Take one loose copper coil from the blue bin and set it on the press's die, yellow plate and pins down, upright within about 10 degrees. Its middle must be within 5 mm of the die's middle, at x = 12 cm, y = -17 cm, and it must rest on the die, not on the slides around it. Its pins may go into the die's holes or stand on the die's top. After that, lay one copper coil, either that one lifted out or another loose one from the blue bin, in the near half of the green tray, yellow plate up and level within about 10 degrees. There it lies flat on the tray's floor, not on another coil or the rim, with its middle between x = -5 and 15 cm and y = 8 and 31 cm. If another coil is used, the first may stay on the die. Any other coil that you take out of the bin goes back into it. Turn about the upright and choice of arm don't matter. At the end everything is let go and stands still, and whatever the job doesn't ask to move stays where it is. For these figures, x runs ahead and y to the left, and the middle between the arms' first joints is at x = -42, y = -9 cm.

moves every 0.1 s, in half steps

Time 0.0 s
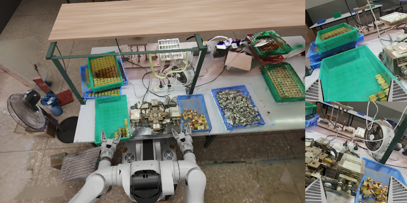C557 R547807390494536593593467519115e535770228 L421806382495537593596528494118e375743239

R508504507497498501460
R516508516492496504460
R518506521492496504460
R517500525494498504460
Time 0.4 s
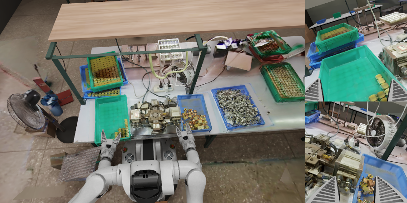C557 R550809392491541591593470523055e537778233 L421806382495537593596528494118e375743239

R517502525492498504470
R517500525492496504491
R512498521496496505500
R512500521496496505500
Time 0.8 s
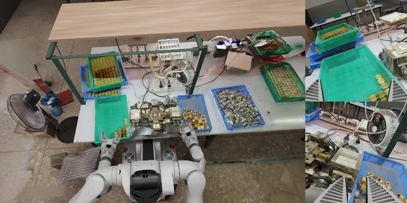C557 R554810396489545589593473526035e541788242 L421806382495537593596528494118e375743239

R515508520492496504500
R516506522492496504500
R518504523492496504500
R518504523492496504500
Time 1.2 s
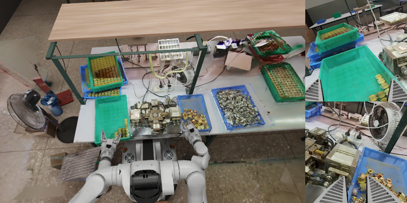C557 R558812400485551585593478530035e550797255 L421806382495537593596528494118e375743239

R518504523492496504500
R518506523492496504500
R513504519494496504500
R513504517494496504500
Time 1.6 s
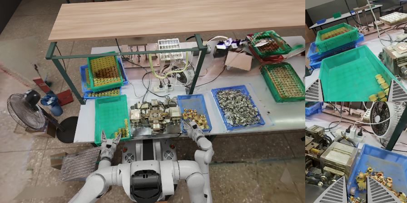C557 R562814403481555582593482533035e558802265 L421806382495537593596528494118e375743239

R517506518492496504500
R518506521492496504500
R518506523492496504500
R520506522492496504500
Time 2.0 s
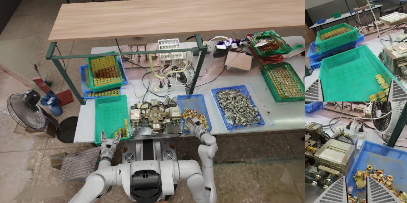C557 R565816407477559578592487537035e566803275 L421806382495537593596528494118e375743239

R520506522492496504500
R520506522491496503500
R516502516493498502500
R518502516495498503500
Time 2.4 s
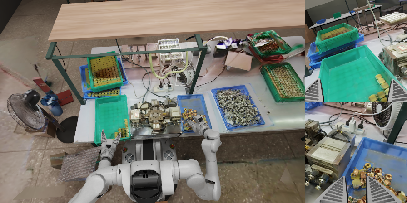C557 R569817411475562574592491539035e574802283 L421806382495537593596528494118e375743239

R517506518492496504500
R521506520492496504500
R521504520492496504500
R520506522492496504500
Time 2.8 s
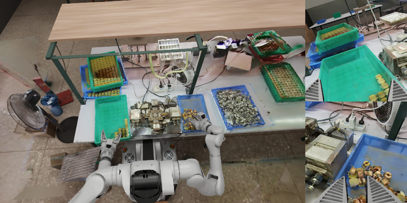C557 R572819414471565570591495542035e579800289 L421806382495537593596528494118e375743239

R522506522491498503500
R518506521490496505500e549472531
R514502515494496504500e542474518
R526502517496498501500
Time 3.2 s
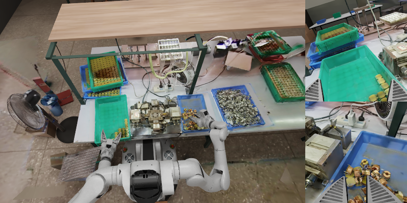C557 R576820417467568565590501544035e587796295 L421806382495537593596528494118e375743239

R521506520493498502500
R516506520491496503500
R518504521492496504500
R520504522492496504500e537466527
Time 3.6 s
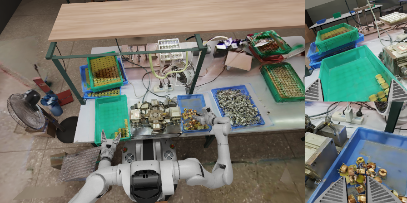C557 R581822421465571561589506545035e592792301 L421806382495537593596528494118e375743239

R516504520492496504500e538460525
R527506522492498499500
R521504520494498500500
R516500520495502503500
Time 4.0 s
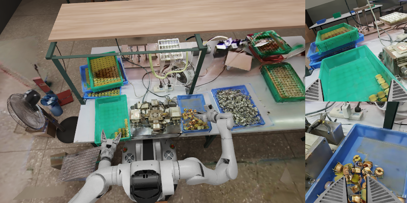C557 R585824425462574555588510546035e598785307 L421806382495537593596528494118e375743239

R514504522492506504500
R514506522491508503500e516472535
R517504525491510501500e518470535
R524506523490510499500
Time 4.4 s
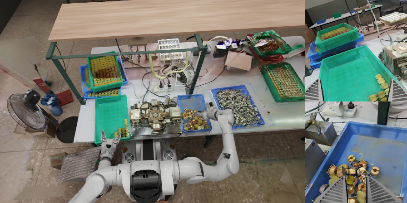C557 R587827429464577552590515540035e600781313 L421806382495537593596528494118e375743239

R514504522490520499500
R508500522491530497500
R494502519491532497500
R509510516487540494500e535444516
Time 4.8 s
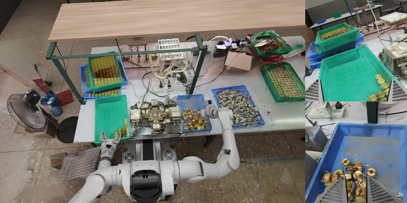C557 R587828433471580553595517526035e601778318 L421806382495537593596528494118e375743239

R514512515484548492500e522454529
R515512513480552491500e505472542
R516508516477558492500e499478546
R516506516477562492500e499474546
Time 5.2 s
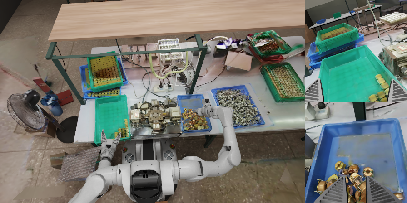C557 R586830437483583553598515508035e603774322 L421806382495537593596528494118e375743239

R518506515475564492500e501470547
R522508510473564493500e508458545
R527504501477552494500e511458535
R533496503481546494500e527434528
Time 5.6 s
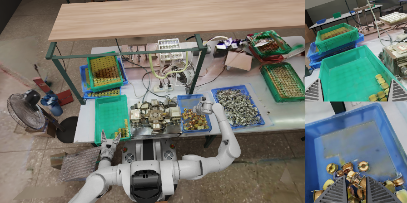C557 R586836437499591542597511477035e604769327 L421806382495537593596528494118e375743239

R526482523493534496500
R522468535499526496500
R513470532499522496500
R512458540503520497500
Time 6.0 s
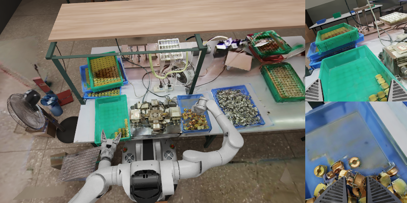C557 R588839437509594534591506460035e608756332 L421806382495537593596528494118e375743239

R508454545504520499500
R503458541504518499500
R503460541503516499500
R498466537500516500500
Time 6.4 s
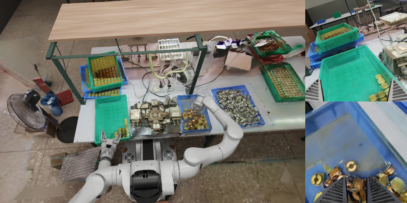C557 R590839439514595529586503449035e608746338 L421806382495537593596528494118e375743239

R497466541502518501500
R496472537501518498500
R497480528498518499500
R496478532500516500500
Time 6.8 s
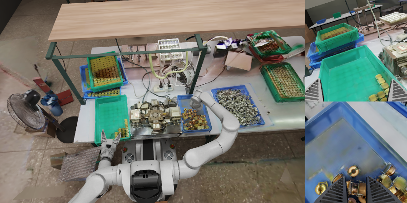C557 R590837443517595524579501439035e605739344 L421806382495537593596528494118e375743239

R499488523498516499500
R499494515496514499500
R497490514499506497500
R497492509
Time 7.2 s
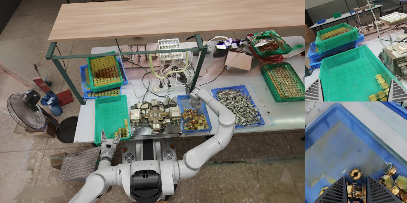C557 R589836446520596521574499433035e601734350 L421806382495537593596528494118e375743239

hold
hold
hold
R504512501
R507522504
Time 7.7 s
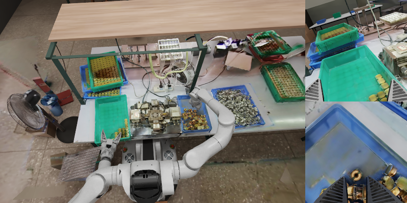C557 R590837446520596521574499432035e601735350 L421806382495537593596528494118e375743239

R507530504
R505526504
R503524503
R501522504e496494507
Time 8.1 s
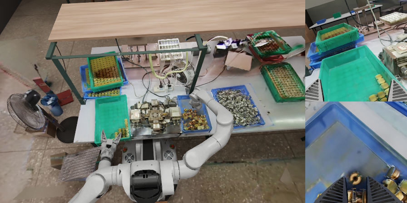C557 R591842446520596520574499432035e600736351 L421806382495537593596528494118e375743239

R501520504e496492507
R498508512
R499512508
R501516503
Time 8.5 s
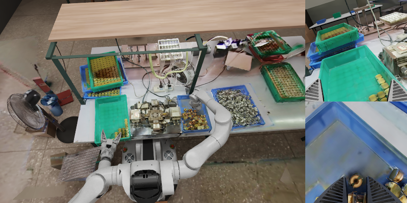C557 R592845448520596521574499433035e599736353 L421806382495537593596528494118e375743239

R500516500
R500516500
R500514500
R501514498
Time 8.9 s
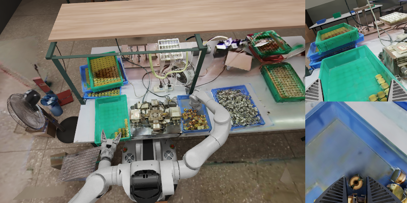C557 R592847448520596521574499432035e598737353 L421806382495537593596528494118e375743239

R500514500
R502514501
R500514500
R501514498
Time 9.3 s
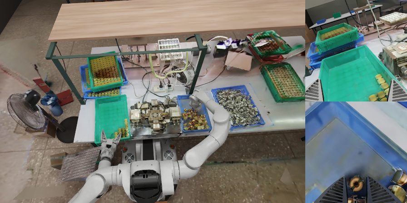C557 R592849449520596521573499432035e598738354 L421806382495537593596528494118e375743239

R501514498
R500514500
R500514500
R500512500
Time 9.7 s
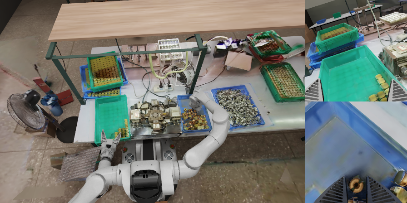C557 R593851449520596521573499432035e597739354 L421806382495537593596528494118e375743239

R501508498
R501504498
R499504497
R498504499
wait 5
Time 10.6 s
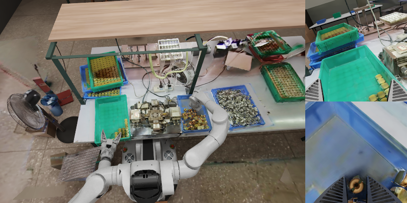C557 R593851449520596521574499432035e597739354 L421806382495537593596528494118e375743239

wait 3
R500500500500500500495
R500500500500500500495
R500500500500500500495
R500500500500500500490
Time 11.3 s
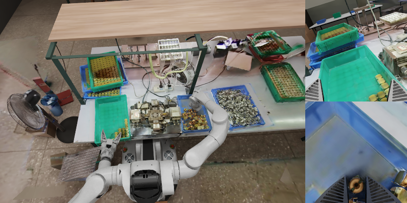C557 R592852449520596521574499433029e597739354 L421806382495537593596528494118e375743239

R500500500500500500495
R500500500500500500490
R500500500500500500490
R500500500500500500490
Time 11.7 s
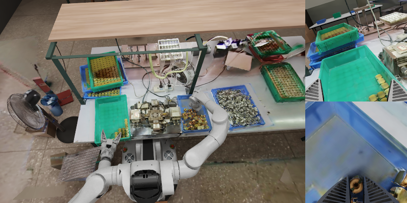C557 R592852449520596521574499433023e597739354 L421806382495537593596528494118e375743239

R500500500500500500495
R500500500500500500495
R500500500500500500495
R500500500500500500505
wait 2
R498464499
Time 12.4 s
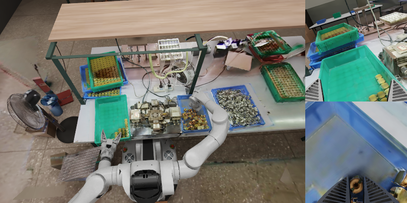C557 R592851448520596521574499433023e597738354 L421806382495537593596528494118e375743239

R497426497
R492394499
R487380502
R477378501503492503500
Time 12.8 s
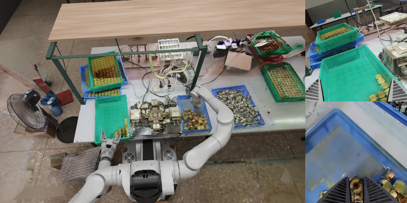C557 R592835447521596520574498433023e600732352 L421806382495537593596528494118e375743239

R467382497503486503500
R448396497504476501500
R430408502504466501500
R446452492500470500500
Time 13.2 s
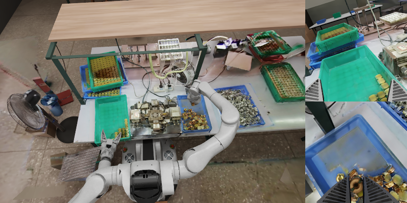C557 R581816445515596524584500446023e602720349 L421806382495537593596528494118e375743239

R466480493500480500500
R470494494500482500500e499472497
R470494494502482501500e496468499
R470482502504484501500
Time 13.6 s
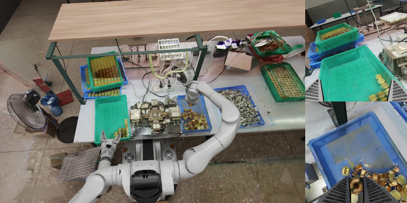C557 R574814443512596526592500460023e602715349 L421806382495537593596528494118e375743239

R471488499502486501500
R470496494500484500500
R468496494500482500500e492478504
R468496496500484500500e492474504
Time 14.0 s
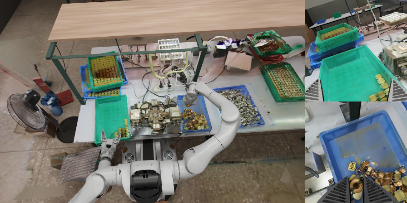C557 R569814442508596527595500470023e601713349 L421806382495537593596528494118e375743239

R472490501503486499500
R473494497503484499500
R471498492500484500500
R469496492500484500500
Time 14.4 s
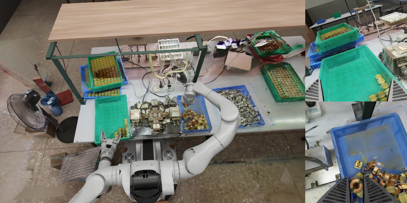C557 R563813441506596528598499481023e600711349 L421806382495537593596528494118e375743239

R468494496500482500500e492480506
R470494496499484502500e490478505
R475492498500486500500
R473494497503484499500
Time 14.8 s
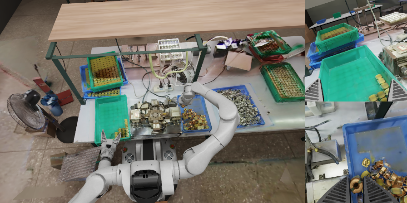C557 R558813440503596528600499492023e599708350 L421806382495537593596528494118e375743239

R470498494502482501500
R466496495499482502500
R472496495500486500500
R472498495500486500500
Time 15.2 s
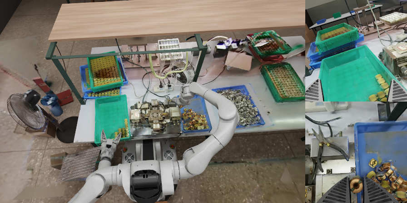C557 R552813439499596529600500503023e598708351 L421806382495537593596528494118e375743239

R468498494500484500500
R468498494500484500500
R467500491500482500500
R471500492500484500500
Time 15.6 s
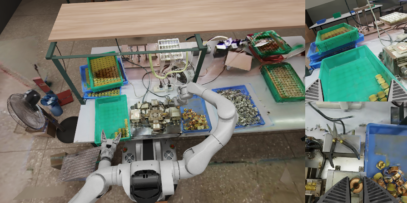C557 R547813437496596529599499515023e597707352 L421806382495537593596528494118e375743239

R471500492500486500500
R469498492500484500500
R467498491499482502500
R467500491499482502500
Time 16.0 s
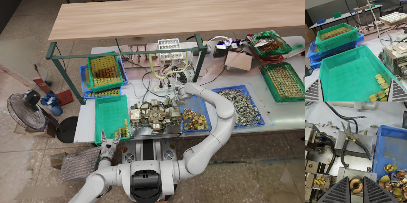C557 R541813436493596528596500526023e595707353 L421806382495537593596528494118e375743239

R473500493500486500500
R471500492500486500500
R468498494500484500500
R467500491500482500500
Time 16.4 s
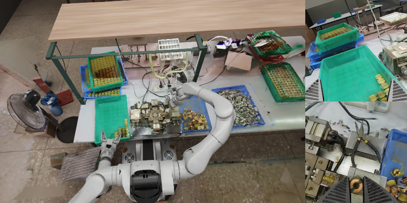C557 R535813435490596527593499537023e594707355 L421806382495537593596528494118e375743239

R467500491500482500500e495510509
R472500490500486500500e495512509
R477504488497486501500
R472502490499484502500
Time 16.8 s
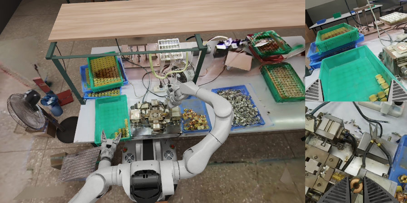C557 R530813433487596526589500546023e593708356 L421806382495537593596528494118e375743239

R470500494500484500500
R467500491500484500500
R473500493500486500500
R472500490500484500500
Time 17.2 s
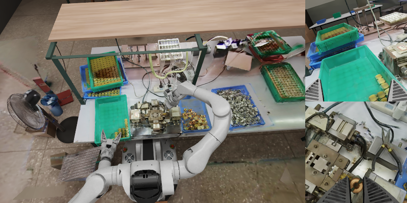C557 R524813432484596525583499556023e591708358 L421806382495537593596528494118e375743239

R469498492500484500500
R467500491500484500500
R469500492500482500500
R472500490500484500500
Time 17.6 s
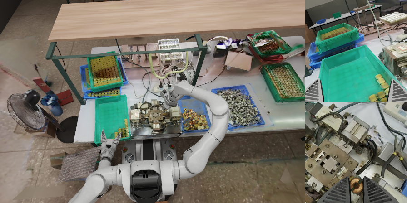C557 R519813431482596523576499565023e589708360 L421806382495537593596528494118e375743239

R471504492500488500500
R470508494499490502500
R468510494499492502500
R467508497500492500500
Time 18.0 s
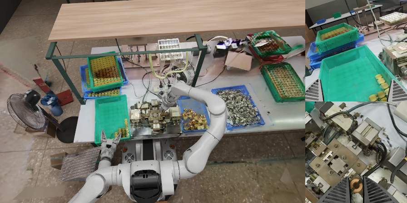C557 R514815429480596521571500571023e586709362 L421806382495537593596528494118e375743239

R466506499500492500500
R470506501502492501500e487516513
R473506499501492503500e492516510
R483512494498494499500
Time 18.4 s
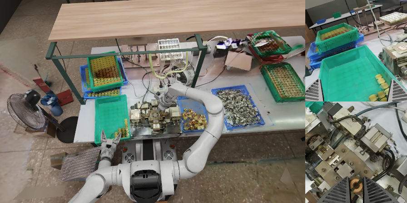C557 R508816428479596520567499574023e583711365 L421806382495537593596528494118e375743239

R482510496
R482508498
R483506501
R482504502
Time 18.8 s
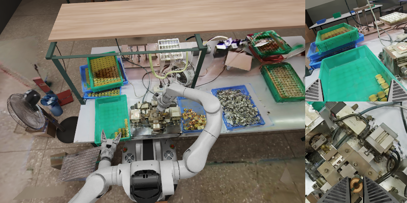C557 R506818428479596519566499575023e581711366 L421806382495537593596528494118e375743239

R482504502
R485504501
R485504501
R485502501501498503500
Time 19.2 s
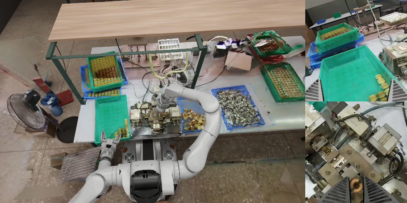C557 R505820428479596519566499575023e580712367 L421806382495537593596528494118e375743239

R484502503
R485502501
R485502501
R486502504
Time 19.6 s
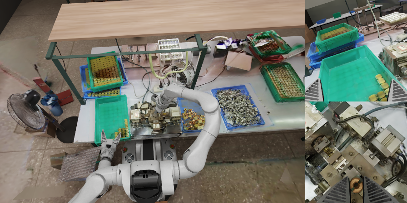C557 R503821427479596519565499576023e579712367 L421806382495537593596528494118e375743239

R486502504
R484502503
R485502501
R487502502
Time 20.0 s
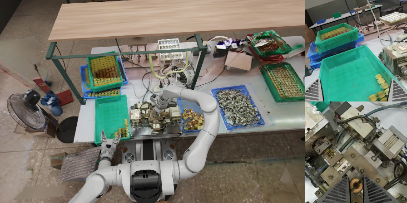C557 R501822427479596519565499576023e578713368 L421806382495537593596528494118e375743239

R489500503
R491498503
R492496504
R495496503
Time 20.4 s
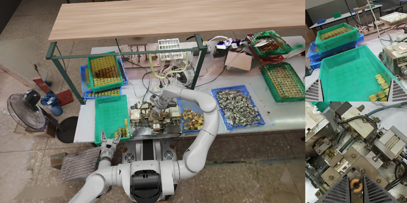C557 R501822427479596519565499576023e578713368 L421806382495537593596528494118e375743239

R493496502
R496498501
R496498501
R496498501
R496498501
hold
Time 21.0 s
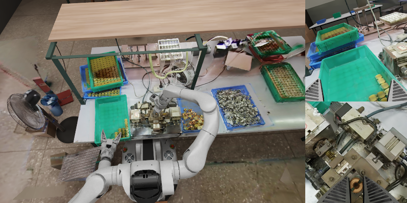C557 R500822428478596519565499576023e578713368 L421806382495537593596528494118e375743239

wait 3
R500502500
R499506502
R499510502
R499510502
R501510504
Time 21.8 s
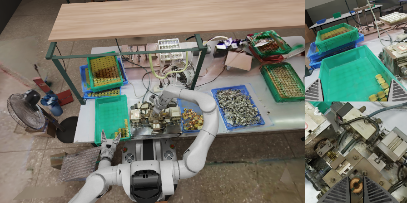C557 R499824427478596519565500576023e578714369 L421806382495537593596528494118e375743239

R503510505
R505512504
R505512504
R505508504
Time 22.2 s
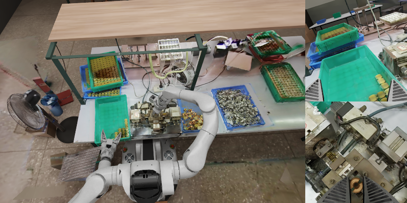C557 R499825427477596519565500576023e577715369 L421806382495537593596528494118e375743239

R508508503
R507510504
R507508504
R508506503
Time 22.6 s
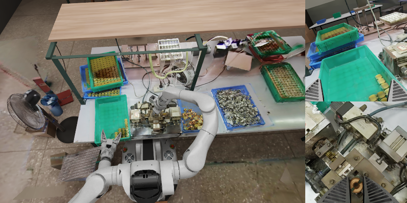C557 R499826428477596519565500576023e577716369 L421806382495537593596528494118e375743239

R508504503
R508504503
R508504503
R508504503
R504502501
hold
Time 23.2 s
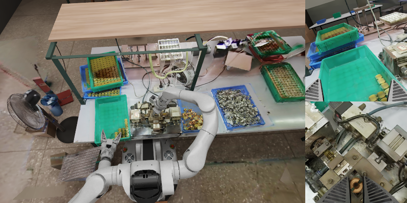C557 R499826428478596519565500576023e577716369 L421806382495537593596528494118e375743239

hold
hold
R502500501500500500514
R500500500500500500512
R500500500500500500509
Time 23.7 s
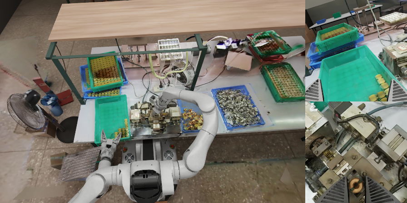C557 R500826428478596519565500576030e578715369 L421806382495537593596528494118e375743239

R500500500500500500505
R500500500500500500505
R500500500500500500505
R506464500
R513430500
R518442496500502500500
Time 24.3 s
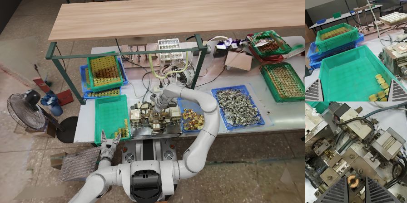C557 R502819428479596520565499576030e579712367 L421806382495537593596528494118e375743239

R523470495499504502500
R527486494
R530490493498504499500
R529490495498504499500
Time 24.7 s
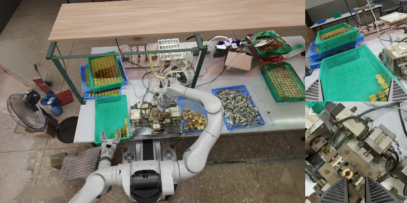C557 R507816428479596520567499574030e583711365 L421806382495537593596528494118e375743239

R527488494498504499500e518506489
R528488492498504499500
R523494493
R525496496500504500500
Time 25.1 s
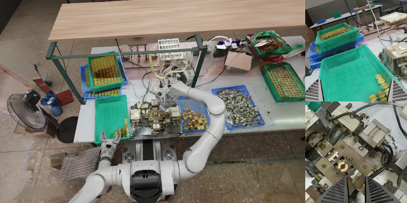C557 R512815427479596520569500572030e586711363 L421806382495537593596528494118e375743239

R529498495501504498500
R531498496500504500500
R529496495498504499500
R532498494498506499500
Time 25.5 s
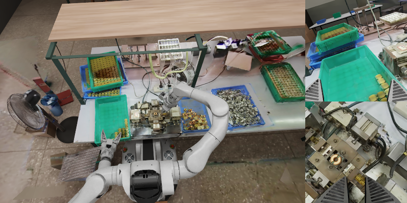C557 R518815427481596521572499570030e590712360 L421806382495537593596528494118e375743239

R530498493
R530498493498504499500
R527496494498504499500
R527496494500504500500
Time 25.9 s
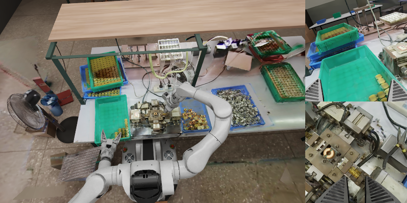C557 R523815426481596521574500567030e593712358 L421806382495537593596528494118e375743239

R530498493500504500500
R531498496500504500500
R533498496498504499500
R530498493498504499500
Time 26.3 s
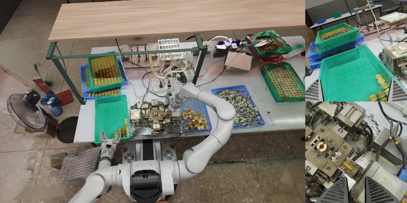C557 R529815425482596521576500565030e596713355 L421806382495537593596528494118e375743239

R531496496500506500500
R531496496
R529498495499504497500e509490486
R528498492498504499500e508488488
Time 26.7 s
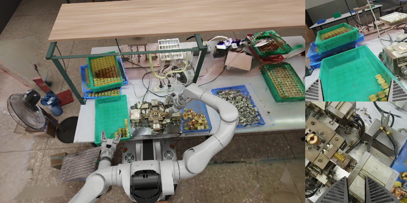C557 R536816424484596521578500562030e599713352 L421806382495537593596528494118e375743239

R522490499499504502500
R523492501502504501500
R528496497500504500500
R531498496498504499500
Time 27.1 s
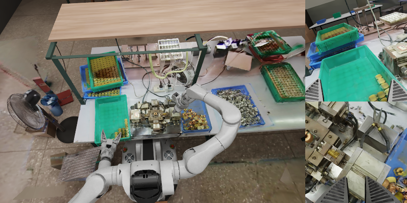C557 R541815424484596522580500560030e601713349 L421806382495537593596528494118e375743239

R530498493498506499500
R531496496
R527496494500504500500
R525498494
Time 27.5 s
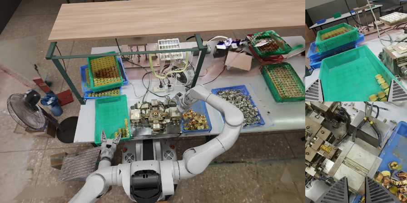C557 R547815424485596522582499558030e603714346 L421806382495537593596528494118e375743239

R529500495498504499500
R528500492497506501500e507490485
R530498493e510490482
R525488506504504501500
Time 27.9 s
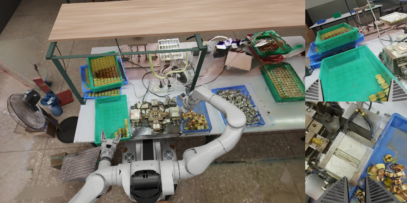C557 R553816423486597522584500555030e605714343 L421806382495537593596528494118e375743239

R525494502502506501500
R528498497
R528498497498504499500
R525500494
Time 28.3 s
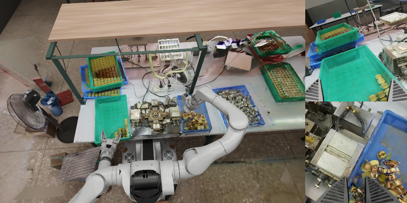C557 R558816423486597522585500553030e607715341 L421806382495537593596528494118e375743239

R527504494498504499500
R530504493e507492485
R531504496500504500500e508490484
R523494506504504501500
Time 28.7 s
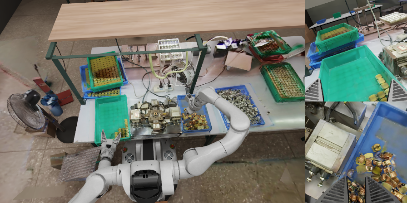C557 R565818421488597522587500550030e608714338 L421806382495537593596528494118e375743239

R524498504502506501500
R524502498
R525502496
R523506493500504500500e504490489
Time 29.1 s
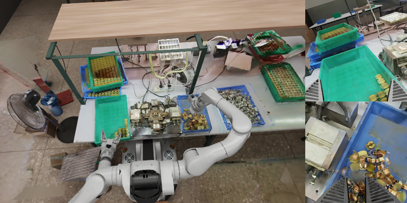C557 R571819420489597522588500548030e610716335 L421806382495537593596528494118e375743239

R525508494e503488491
R518496508502504501500
R521502505
R524510498499504502500
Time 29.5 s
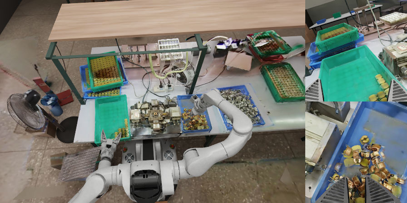C557 R575821420490597522589499546030e610715334 L421806382495537593596528494118e375743239

R525510496
R524508498500504500500
R522508499e503494492
R523510499500504500500e503494491
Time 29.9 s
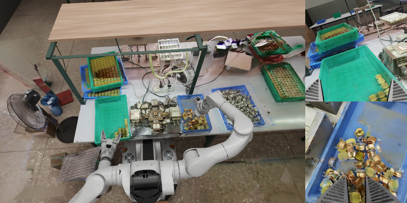C557 R581824418490597521590500543030e611716331 L421806382495537593596528494118e375743239

R521504507
R521508501502504501500
R520512496
R523512499
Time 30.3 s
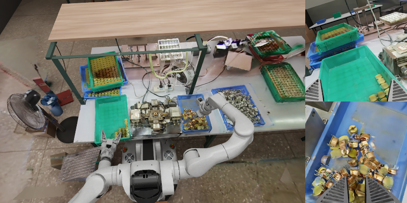C557 R585827418491597522591499542030e612717330 L421806382495537593596528494118e375743239

R520512498499504502500
R517510499
R516512497
R514510496
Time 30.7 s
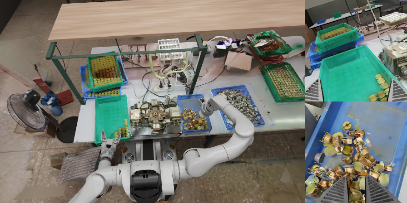C557 R590829418491597522591499540030e613719328 L421806382495537593596528494118e375743239

R511508497500502500500
R511508499
R513508498
R511508497499502502500
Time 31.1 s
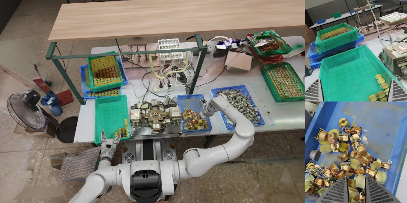C557 R592831418491597522592499540030e613720328 L421806382495537593596528494118e375743239

R509506499
R509506499
R507506498500502500500
R507506498
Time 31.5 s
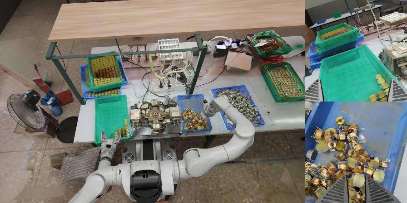C557 R594832417491597523592499539030e613720327 L421806382495537593596528494118e375743239

R507506498
R507504498
R505504497
R507504498499502502500
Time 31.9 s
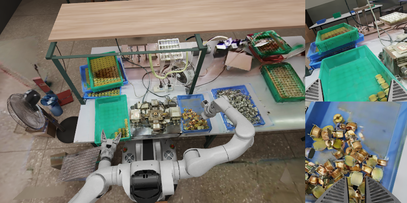C557 R596833417492597522592499538030e613721327 L421806382495537593596528494118e375743239

R506504500
R507506498
R508506496500502500500
R505504497
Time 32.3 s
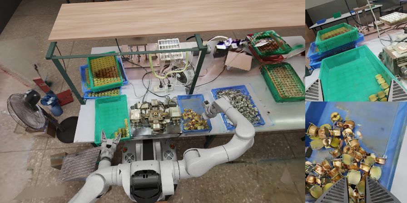C557 R597834417491597522593500537030e613722326 L421806382495537593596528494118e375743239

hold
hold
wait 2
R499508504500502500506
R496514507500504500506
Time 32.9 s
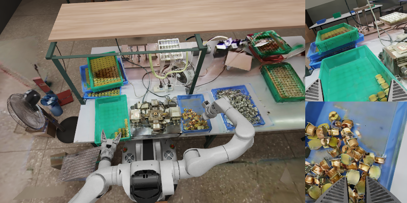C557 R598836417492597523593499536031e613722326 L421806382495537593596528494118e375743239

R491516508500506500506
R492514506500504500505
R492512506500504500505
R492510506500504500505
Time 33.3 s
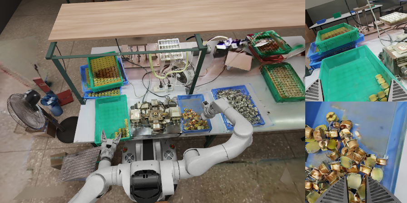C557 R597838418493597523594499533032e613722328 L421806382495537593596528494118e375743239

R494510504500502500505
R494508504499500502505
R495508503499500502505
R493508502
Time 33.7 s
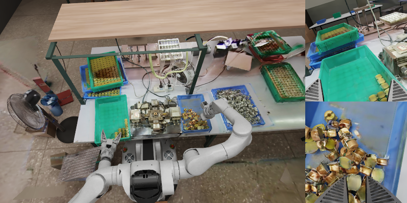C557 R596840418493597523595499532033e612723329 L421806382495537593596528494118e375743239

R493508502
R495508503
R495508503
R494508504
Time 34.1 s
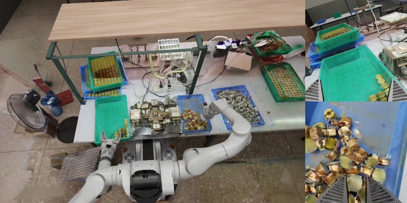C557 R596843418493597523595499532033e612723330 L421806382495537593596528494118e375743239

R494508504
R495508503
R495508503
R495506503
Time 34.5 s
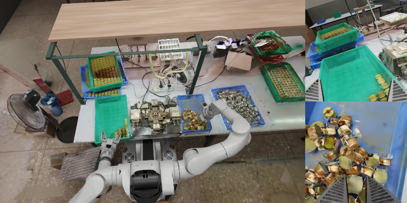C557 R596844419493597523595499532033e612724330 L421806382495537593596528494118e375743239

R497502503
R497500503
R495498503
R495498503
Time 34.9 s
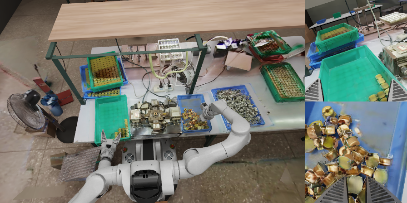C557 R596845419493597523595499532033e612724330 L421806382495537593596528494118e375743239

R495498503
R495498503
R495498503
R495498503
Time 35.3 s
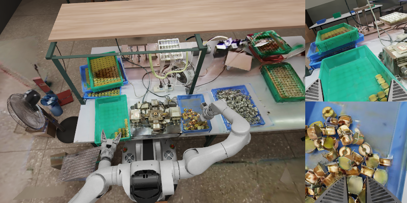C557 R596845419493597523595499532033e612724330 L421806382495537593596528494118e375743239

R496500501
hold
hold
R497498501500500500495
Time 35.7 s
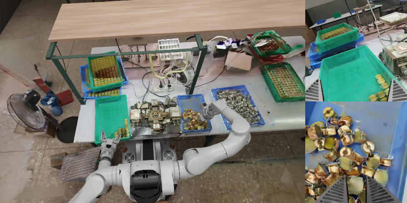C557 R596845419493597523595500532033e612724331 L421806382495537593596528494118e375743239

R497498501500500500495
R500500500500500500495
R501500498500500500490
R501500498500500500495
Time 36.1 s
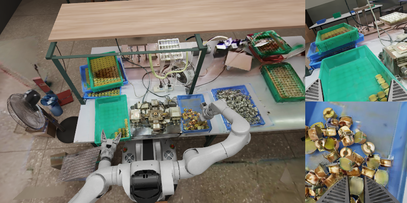C557 R596845419493597523595500532026e612724331 L421806382495537593596528494118e375743239

R500500500500500500490
R500500500500500500495
R500500500500500500495
R500500500500500500495
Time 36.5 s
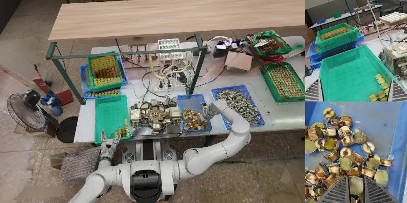C557 R596845419493597523595500532025e612724331 L421806382495537593596528494118e375743239

R500500500500500500505
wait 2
R498464499
R494428500
R487400502
R480390502
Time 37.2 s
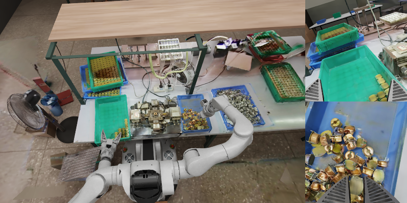C557 R594830419492597522595500532025e612720329 L421806382495537593596528494118e375743239

R458394505502496501500
R437402504502494501500
R449440502503494499500
R468474500503494499500
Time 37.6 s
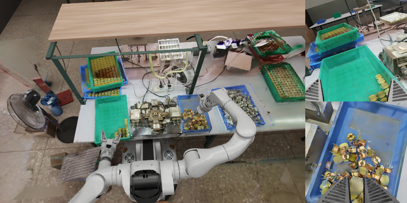C557 R583815420491597524594500535025e612714329 L421806382495537593596528494118e375743239

R473488497
R473490497e494476506
R473490497501496498500e494474506
R475486504
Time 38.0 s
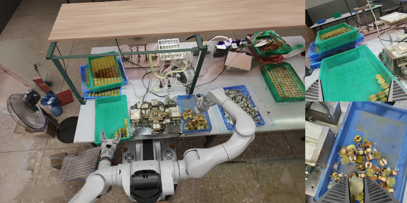C557 R578814419491597524593500536025e611711330 L421806382495537593596528494118e375743239

R472488501502496501500
R475490500
R474492502500496500500
R472496503
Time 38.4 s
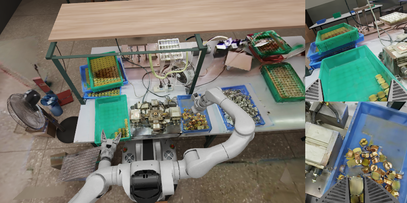C557 R573812419490597524592500538025e610709331 L421806382495537593596528494118e375743239

R471500499500496500500
R472500497
R471500499502496501500
R470500501
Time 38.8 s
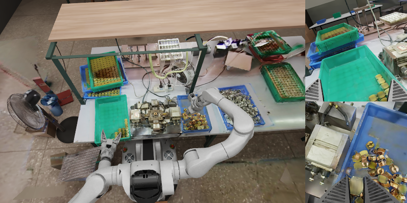C557 R566812419489596524591500541025e609708333 L421806382495537593596528494118e375743239

R469500498502496501500
R473500499
R471500499500496500500
R471500499
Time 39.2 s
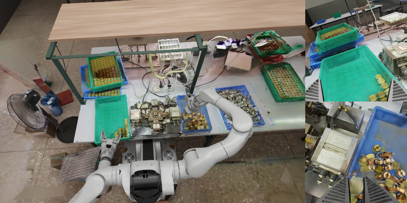C557 R561811419488596525591500543025e609707334 L421806382495537593596528494118e375743239

R472500497500496500500
R471500499
R471500499502496501500
R471502499
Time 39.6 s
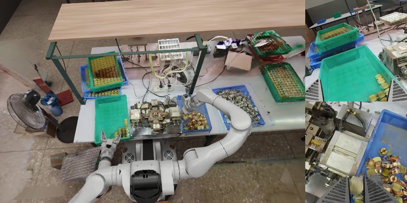C557 R555811419487596525590500545025e607705336 L421806382495537593596528494118e375743239

R471500499500496500500
R473500499
R472502497500496500500
R472502497e497506509
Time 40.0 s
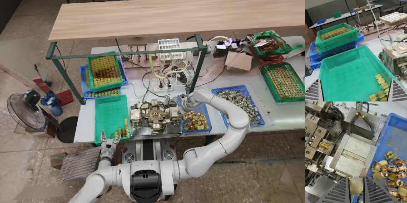C557 R548811419486596526588500547025e605704339 L421806382495537593596528494118e375743239

R471500499502496501500e496506511
R473506493
R472502495500496500500
R472500497
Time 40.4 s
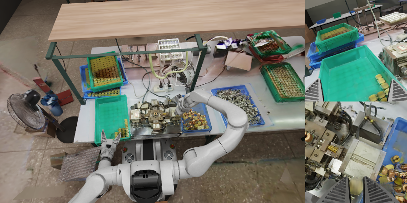C557 R543811418485596526587500549025e604704341 L421806382495537593596528494118e375743239

R471502499500496500500
R473502499
R472502497500496500500
R472500497
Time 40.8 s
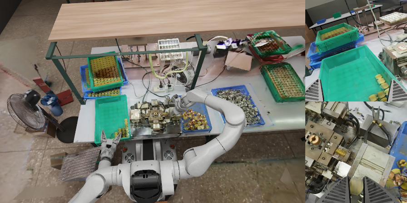C557 R537811418485595526586500551025e602703343 L421806382495537593596528494118e375743239

R472500497500496500500
R471500499e492504512
R469502498502496501500e491506514
R473506493
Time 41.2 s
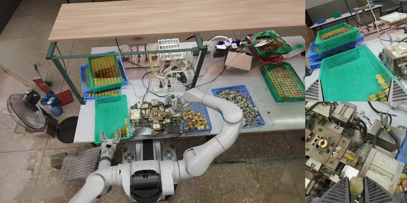C557 R531811418484595526585500553025e600702346 L421806382495537593596528494118e375743239

R472502497500496500500
R471500499
R472502497500496500500
R473502499
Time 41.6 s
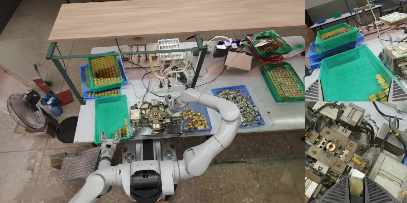C557 R525811418483595526584500555025e598701349 L421806382495537593596528494118e375743239

R472502497
R472500497502496501500
R471500499
R471502499500496500500
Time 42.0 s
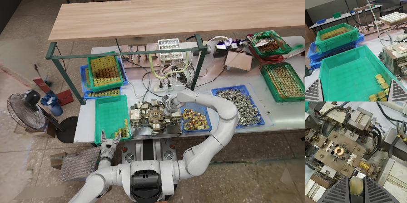C557 R519811418482595527583500556025e595700351 L421806382495537593596528494118e375743239

R471502499
R473500499500496500500e489508515
R475500500e489508513
R479506495501498498500
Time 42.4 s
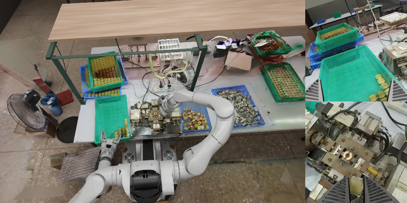C557 R513810417481595527582500558025e592701354 L421806382495537593596528494118e375743239

R473502499
R469502498500496500500
R471502499
R469500498499496502500
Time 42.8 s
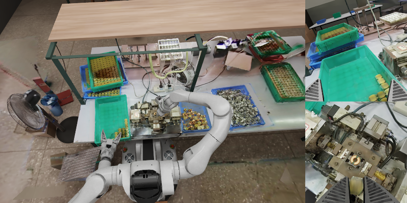C557 R508811417481595526581500559025e589700357 L421806382495537593596528494118e375743239

R471500499
R473500499502498501500
R472500501
R471502499500496500500
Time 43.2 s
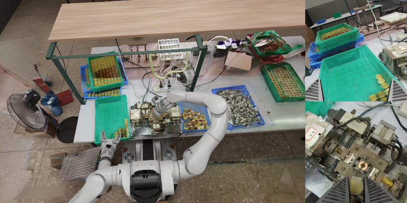C557 R502810417480594527580500560025e586699359 L421806382495537593596528494118e375743239

R471502499e484510516
R470502496e485510514
R475506494498498499500
R473502497500496500500
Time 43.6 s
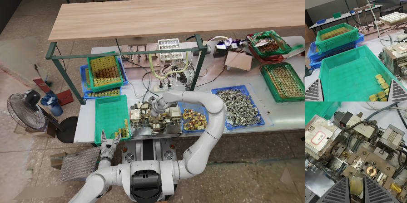C557 R495810417479594527578500562025e582700362 L421806382495537593596528494118e375743239

R472500501
R473502499
R472502501502498501500
R470500501
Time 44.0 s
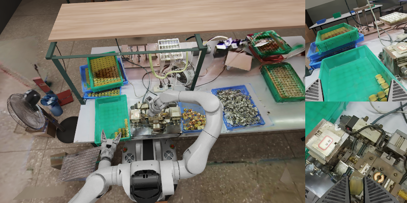C557 R490810417478594527577500563025e578700364 L421806382495537593596528494118e375743239

R471500499500496500500
R470500501
R472502497
R472502497500498500500
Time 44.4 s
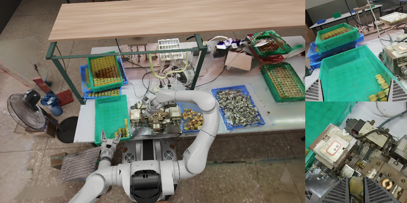C557 R484810417478594526576500565025e574700367 L421806382495537593596528494118e375743239

R470502501e484512511
R473500499502498501500e484512511
R476504496
R473502499500498500500
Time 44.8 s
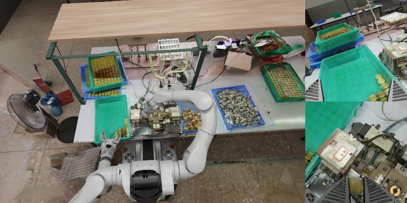C557 R478810416477593527575500566025e570701369 L421806382495537593596528494118e375743239

R470502501
R471502499500496500500
R470500501
R471500499
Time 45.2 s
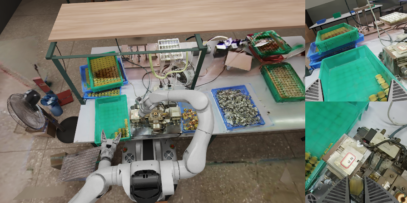C557 R473810417476593527574499567025e566702370 L421806382495537593596528494118e375743239

R470502496
R473502499500498500500
R473502499e482514509
R471500499500498500500e480516508
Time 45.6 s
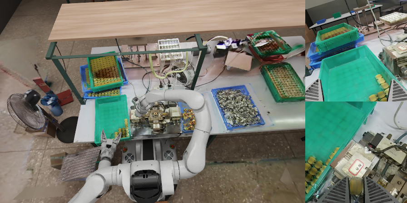C557 R466810417476593527574500567025e561703372 L421806382495537593596528494118e375743239

R474506496
R474504496500496500500
R473502497
R471502499
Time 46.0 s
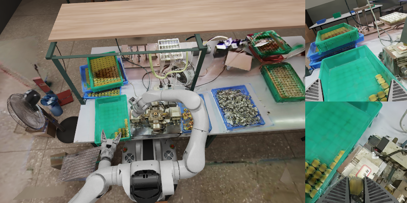C557 R461810417475593527573500568025e557704373 L421806382495537593596528494118e375743239

R470502496
R473502497500496500500
R473502499
R472502497
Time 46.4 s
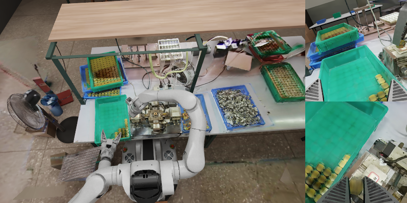C557 R454810416474593527572500570025e551705374 L421806382495537593596528494118e375743239

R472502497
R473502497501496498500
R473502497
R472502497e477518505
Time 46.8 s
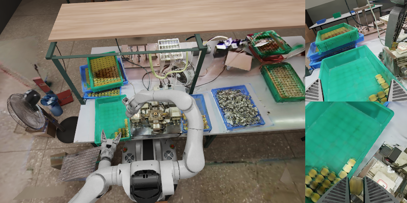C557 R448810417474593527571499571025e546706375 L421806382495537593596528494118e375743239

R472502495e479520506
R477506494500498500500
R474504496
R473502499500496500500
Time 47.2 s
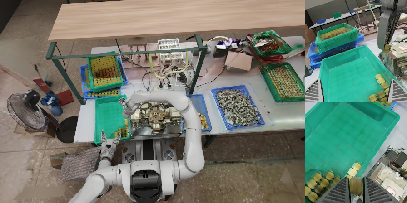C557 R443810416474593527570499571025e541709375 L421806382495537593596528494118e375743239

R471502499
R472504497
R470504496
R470504494500496500500
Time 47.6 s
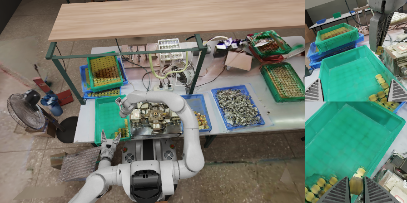C557 R437811416473593527569499572025e536711375 L421806382495537593596528494118e375743239

R470504494
R473504497
R474510496
R476516496500496500500
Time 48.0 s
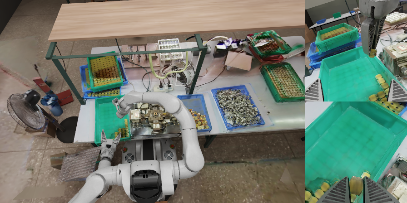C557 R431812416473592527569499573025e531713374 L421806382495537593596528494118e375743239

R476520496e477530499
R478520497e477532499
R482524498
R481522500499496497500
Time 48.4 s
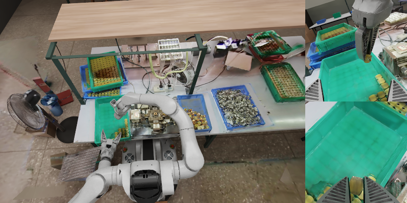C557 R427815416472592527568500573025e527718374 L421806382495537593596528494118e375743239

R478522497
R482520496
R492524497
R497530501
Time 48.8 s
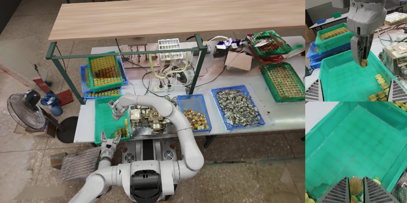C557 R423818415472593526567500574025e522721373 L421806382495537593596528494118e375743239

R497532501e494538500
R496532501e492540499
R501538498
R501534503
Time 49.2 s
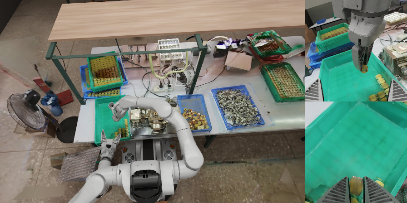C557 R422825416472593525567500574025e520728373 L421806382495537593596528494118e375743239

R497532501
R496528501499498497500
R497530501e485534493
R502532501e494538494
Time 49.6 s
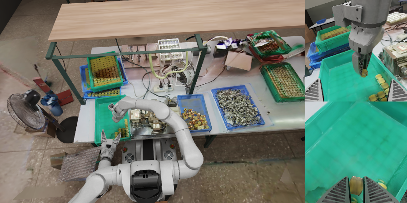C557 R420830416473593525566499575025e518733371 L421806382495537593596528494118e375743239

R503538497
R504534499
R501532498
R501530503
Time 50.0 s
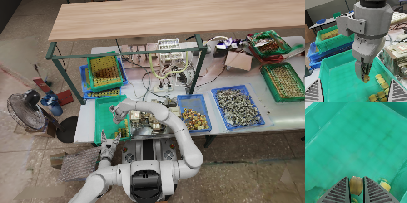C557 R421836416473593525566499575025e517737371 L421806382495537593596528494118e375743239

R501530503
R501526503499500497500e489532490
R500520500e487530489
R504524495
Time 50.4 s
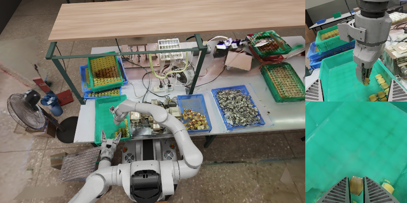C557 R420841416474593524567500575025e515742369 L421806382495537593596528494118e375743239

R504522499
R503518499
R502518501
R501516503
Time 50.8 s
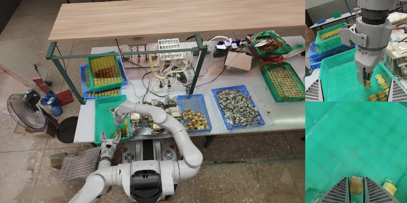C557 R420844416474594524566500575025e514744368 L421806382495537593596528494118e375743239

R501514503
R501512503e494520492
R501512503e494522492
R508518496
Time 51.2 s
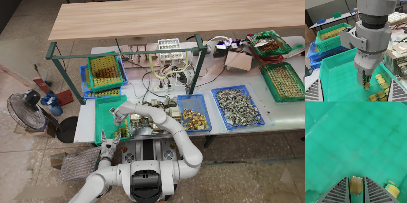C557 R420846416473593524566500575025e513747367 L421806382495537593596528494118e375743239

R508514501
R505512504
R503512503
R502512501
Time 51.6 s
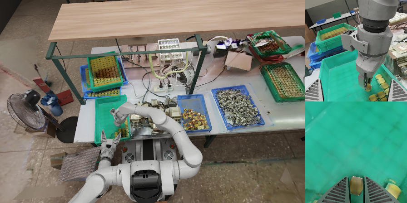C557 R420848416474594524566500575025e513749366 L421806382495537593596528494118e375743239

R501512503
R501512503e487514487
R501512503e487516487
R507512498
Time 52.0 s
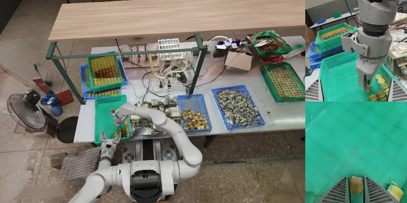C557 R420850416474593524566499575025e512751365 L421806382495537593596528494118e375743239

R506506500
R504502499
R504502499
R504502501e492496497
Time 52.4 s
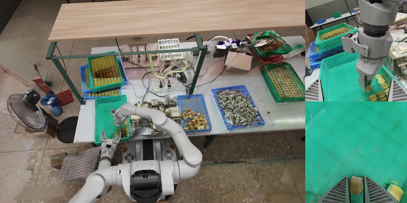C557 R420850416474593524566500575025e512751365 L421806382495537593596528494118e375743239

R504500501e492496497
R504500501
R504502501
R504502501
R504500501
R504500501
R504502501
R504502501
R504500501
R504500501
R504502501
R504502501
R504500501
R504500501
R504502501
R504502501
R504500501
R504500501
R504502501
R504502501
R504500501499500497520
R504500501499500497520
R504502499501498498514
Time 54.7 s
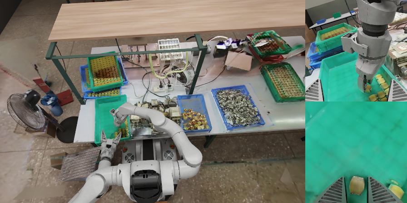C557 R420850416474594523567500574038e510751364 L421806382495537593596528494118e375743239

R506502502501498498506
R507502504501500498505
R505500504501500498505
R504500501500500500505
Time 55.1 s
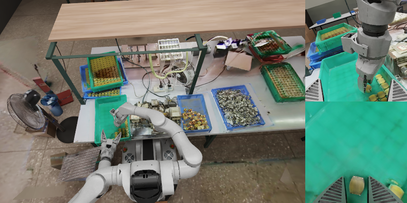C557 R420850416474594523567500575040e511750364 L421806382495537593596528494118e375743239

R509458499502498501505
R511414497504500501505
R514394503506500502505
R514394503
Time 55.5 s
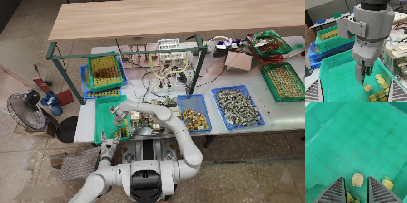C557 R421834414473593524566500575040e517745369 L421806382495537593596528494118e375743239

R510436508e523484514
R508480509e509504503
R508506501
R508504503
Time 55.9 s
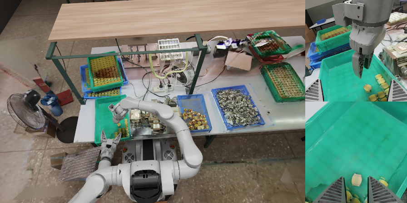C557 R421829414473593525566499575040e519743370 L421806382495537593596528494118e375743239

R507502504
R505502504
R504502501
R504502501
R504500501
R504500501
R504500501
R503500503
R503500503
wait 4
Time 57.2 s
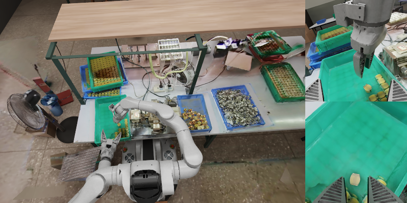C557 R422829415473593525566499575040e519743371 L421806382495537593596528494118e375743239

hold
hold
hold
hold
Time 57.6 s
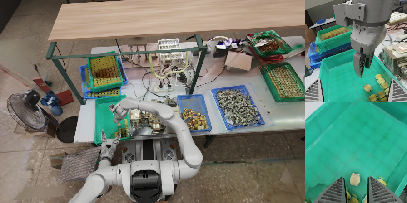C557 R422829415473593525566499575040e519743370 L421806382495537593596528494118e375743239

hold
hold
hold
hold
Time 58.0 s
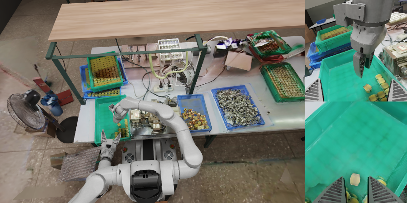C557 R422829415473593525566499575040e519743370 L421806382495537593596528494118e375743239

hold
hold
hold
hold
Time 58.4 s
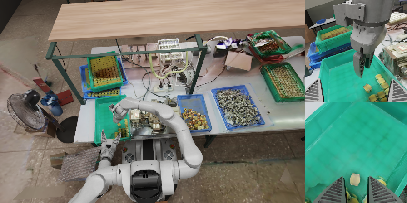C557 R422829415473593525566499575040e519743370 L421806382495537593596528494118e375743239

done
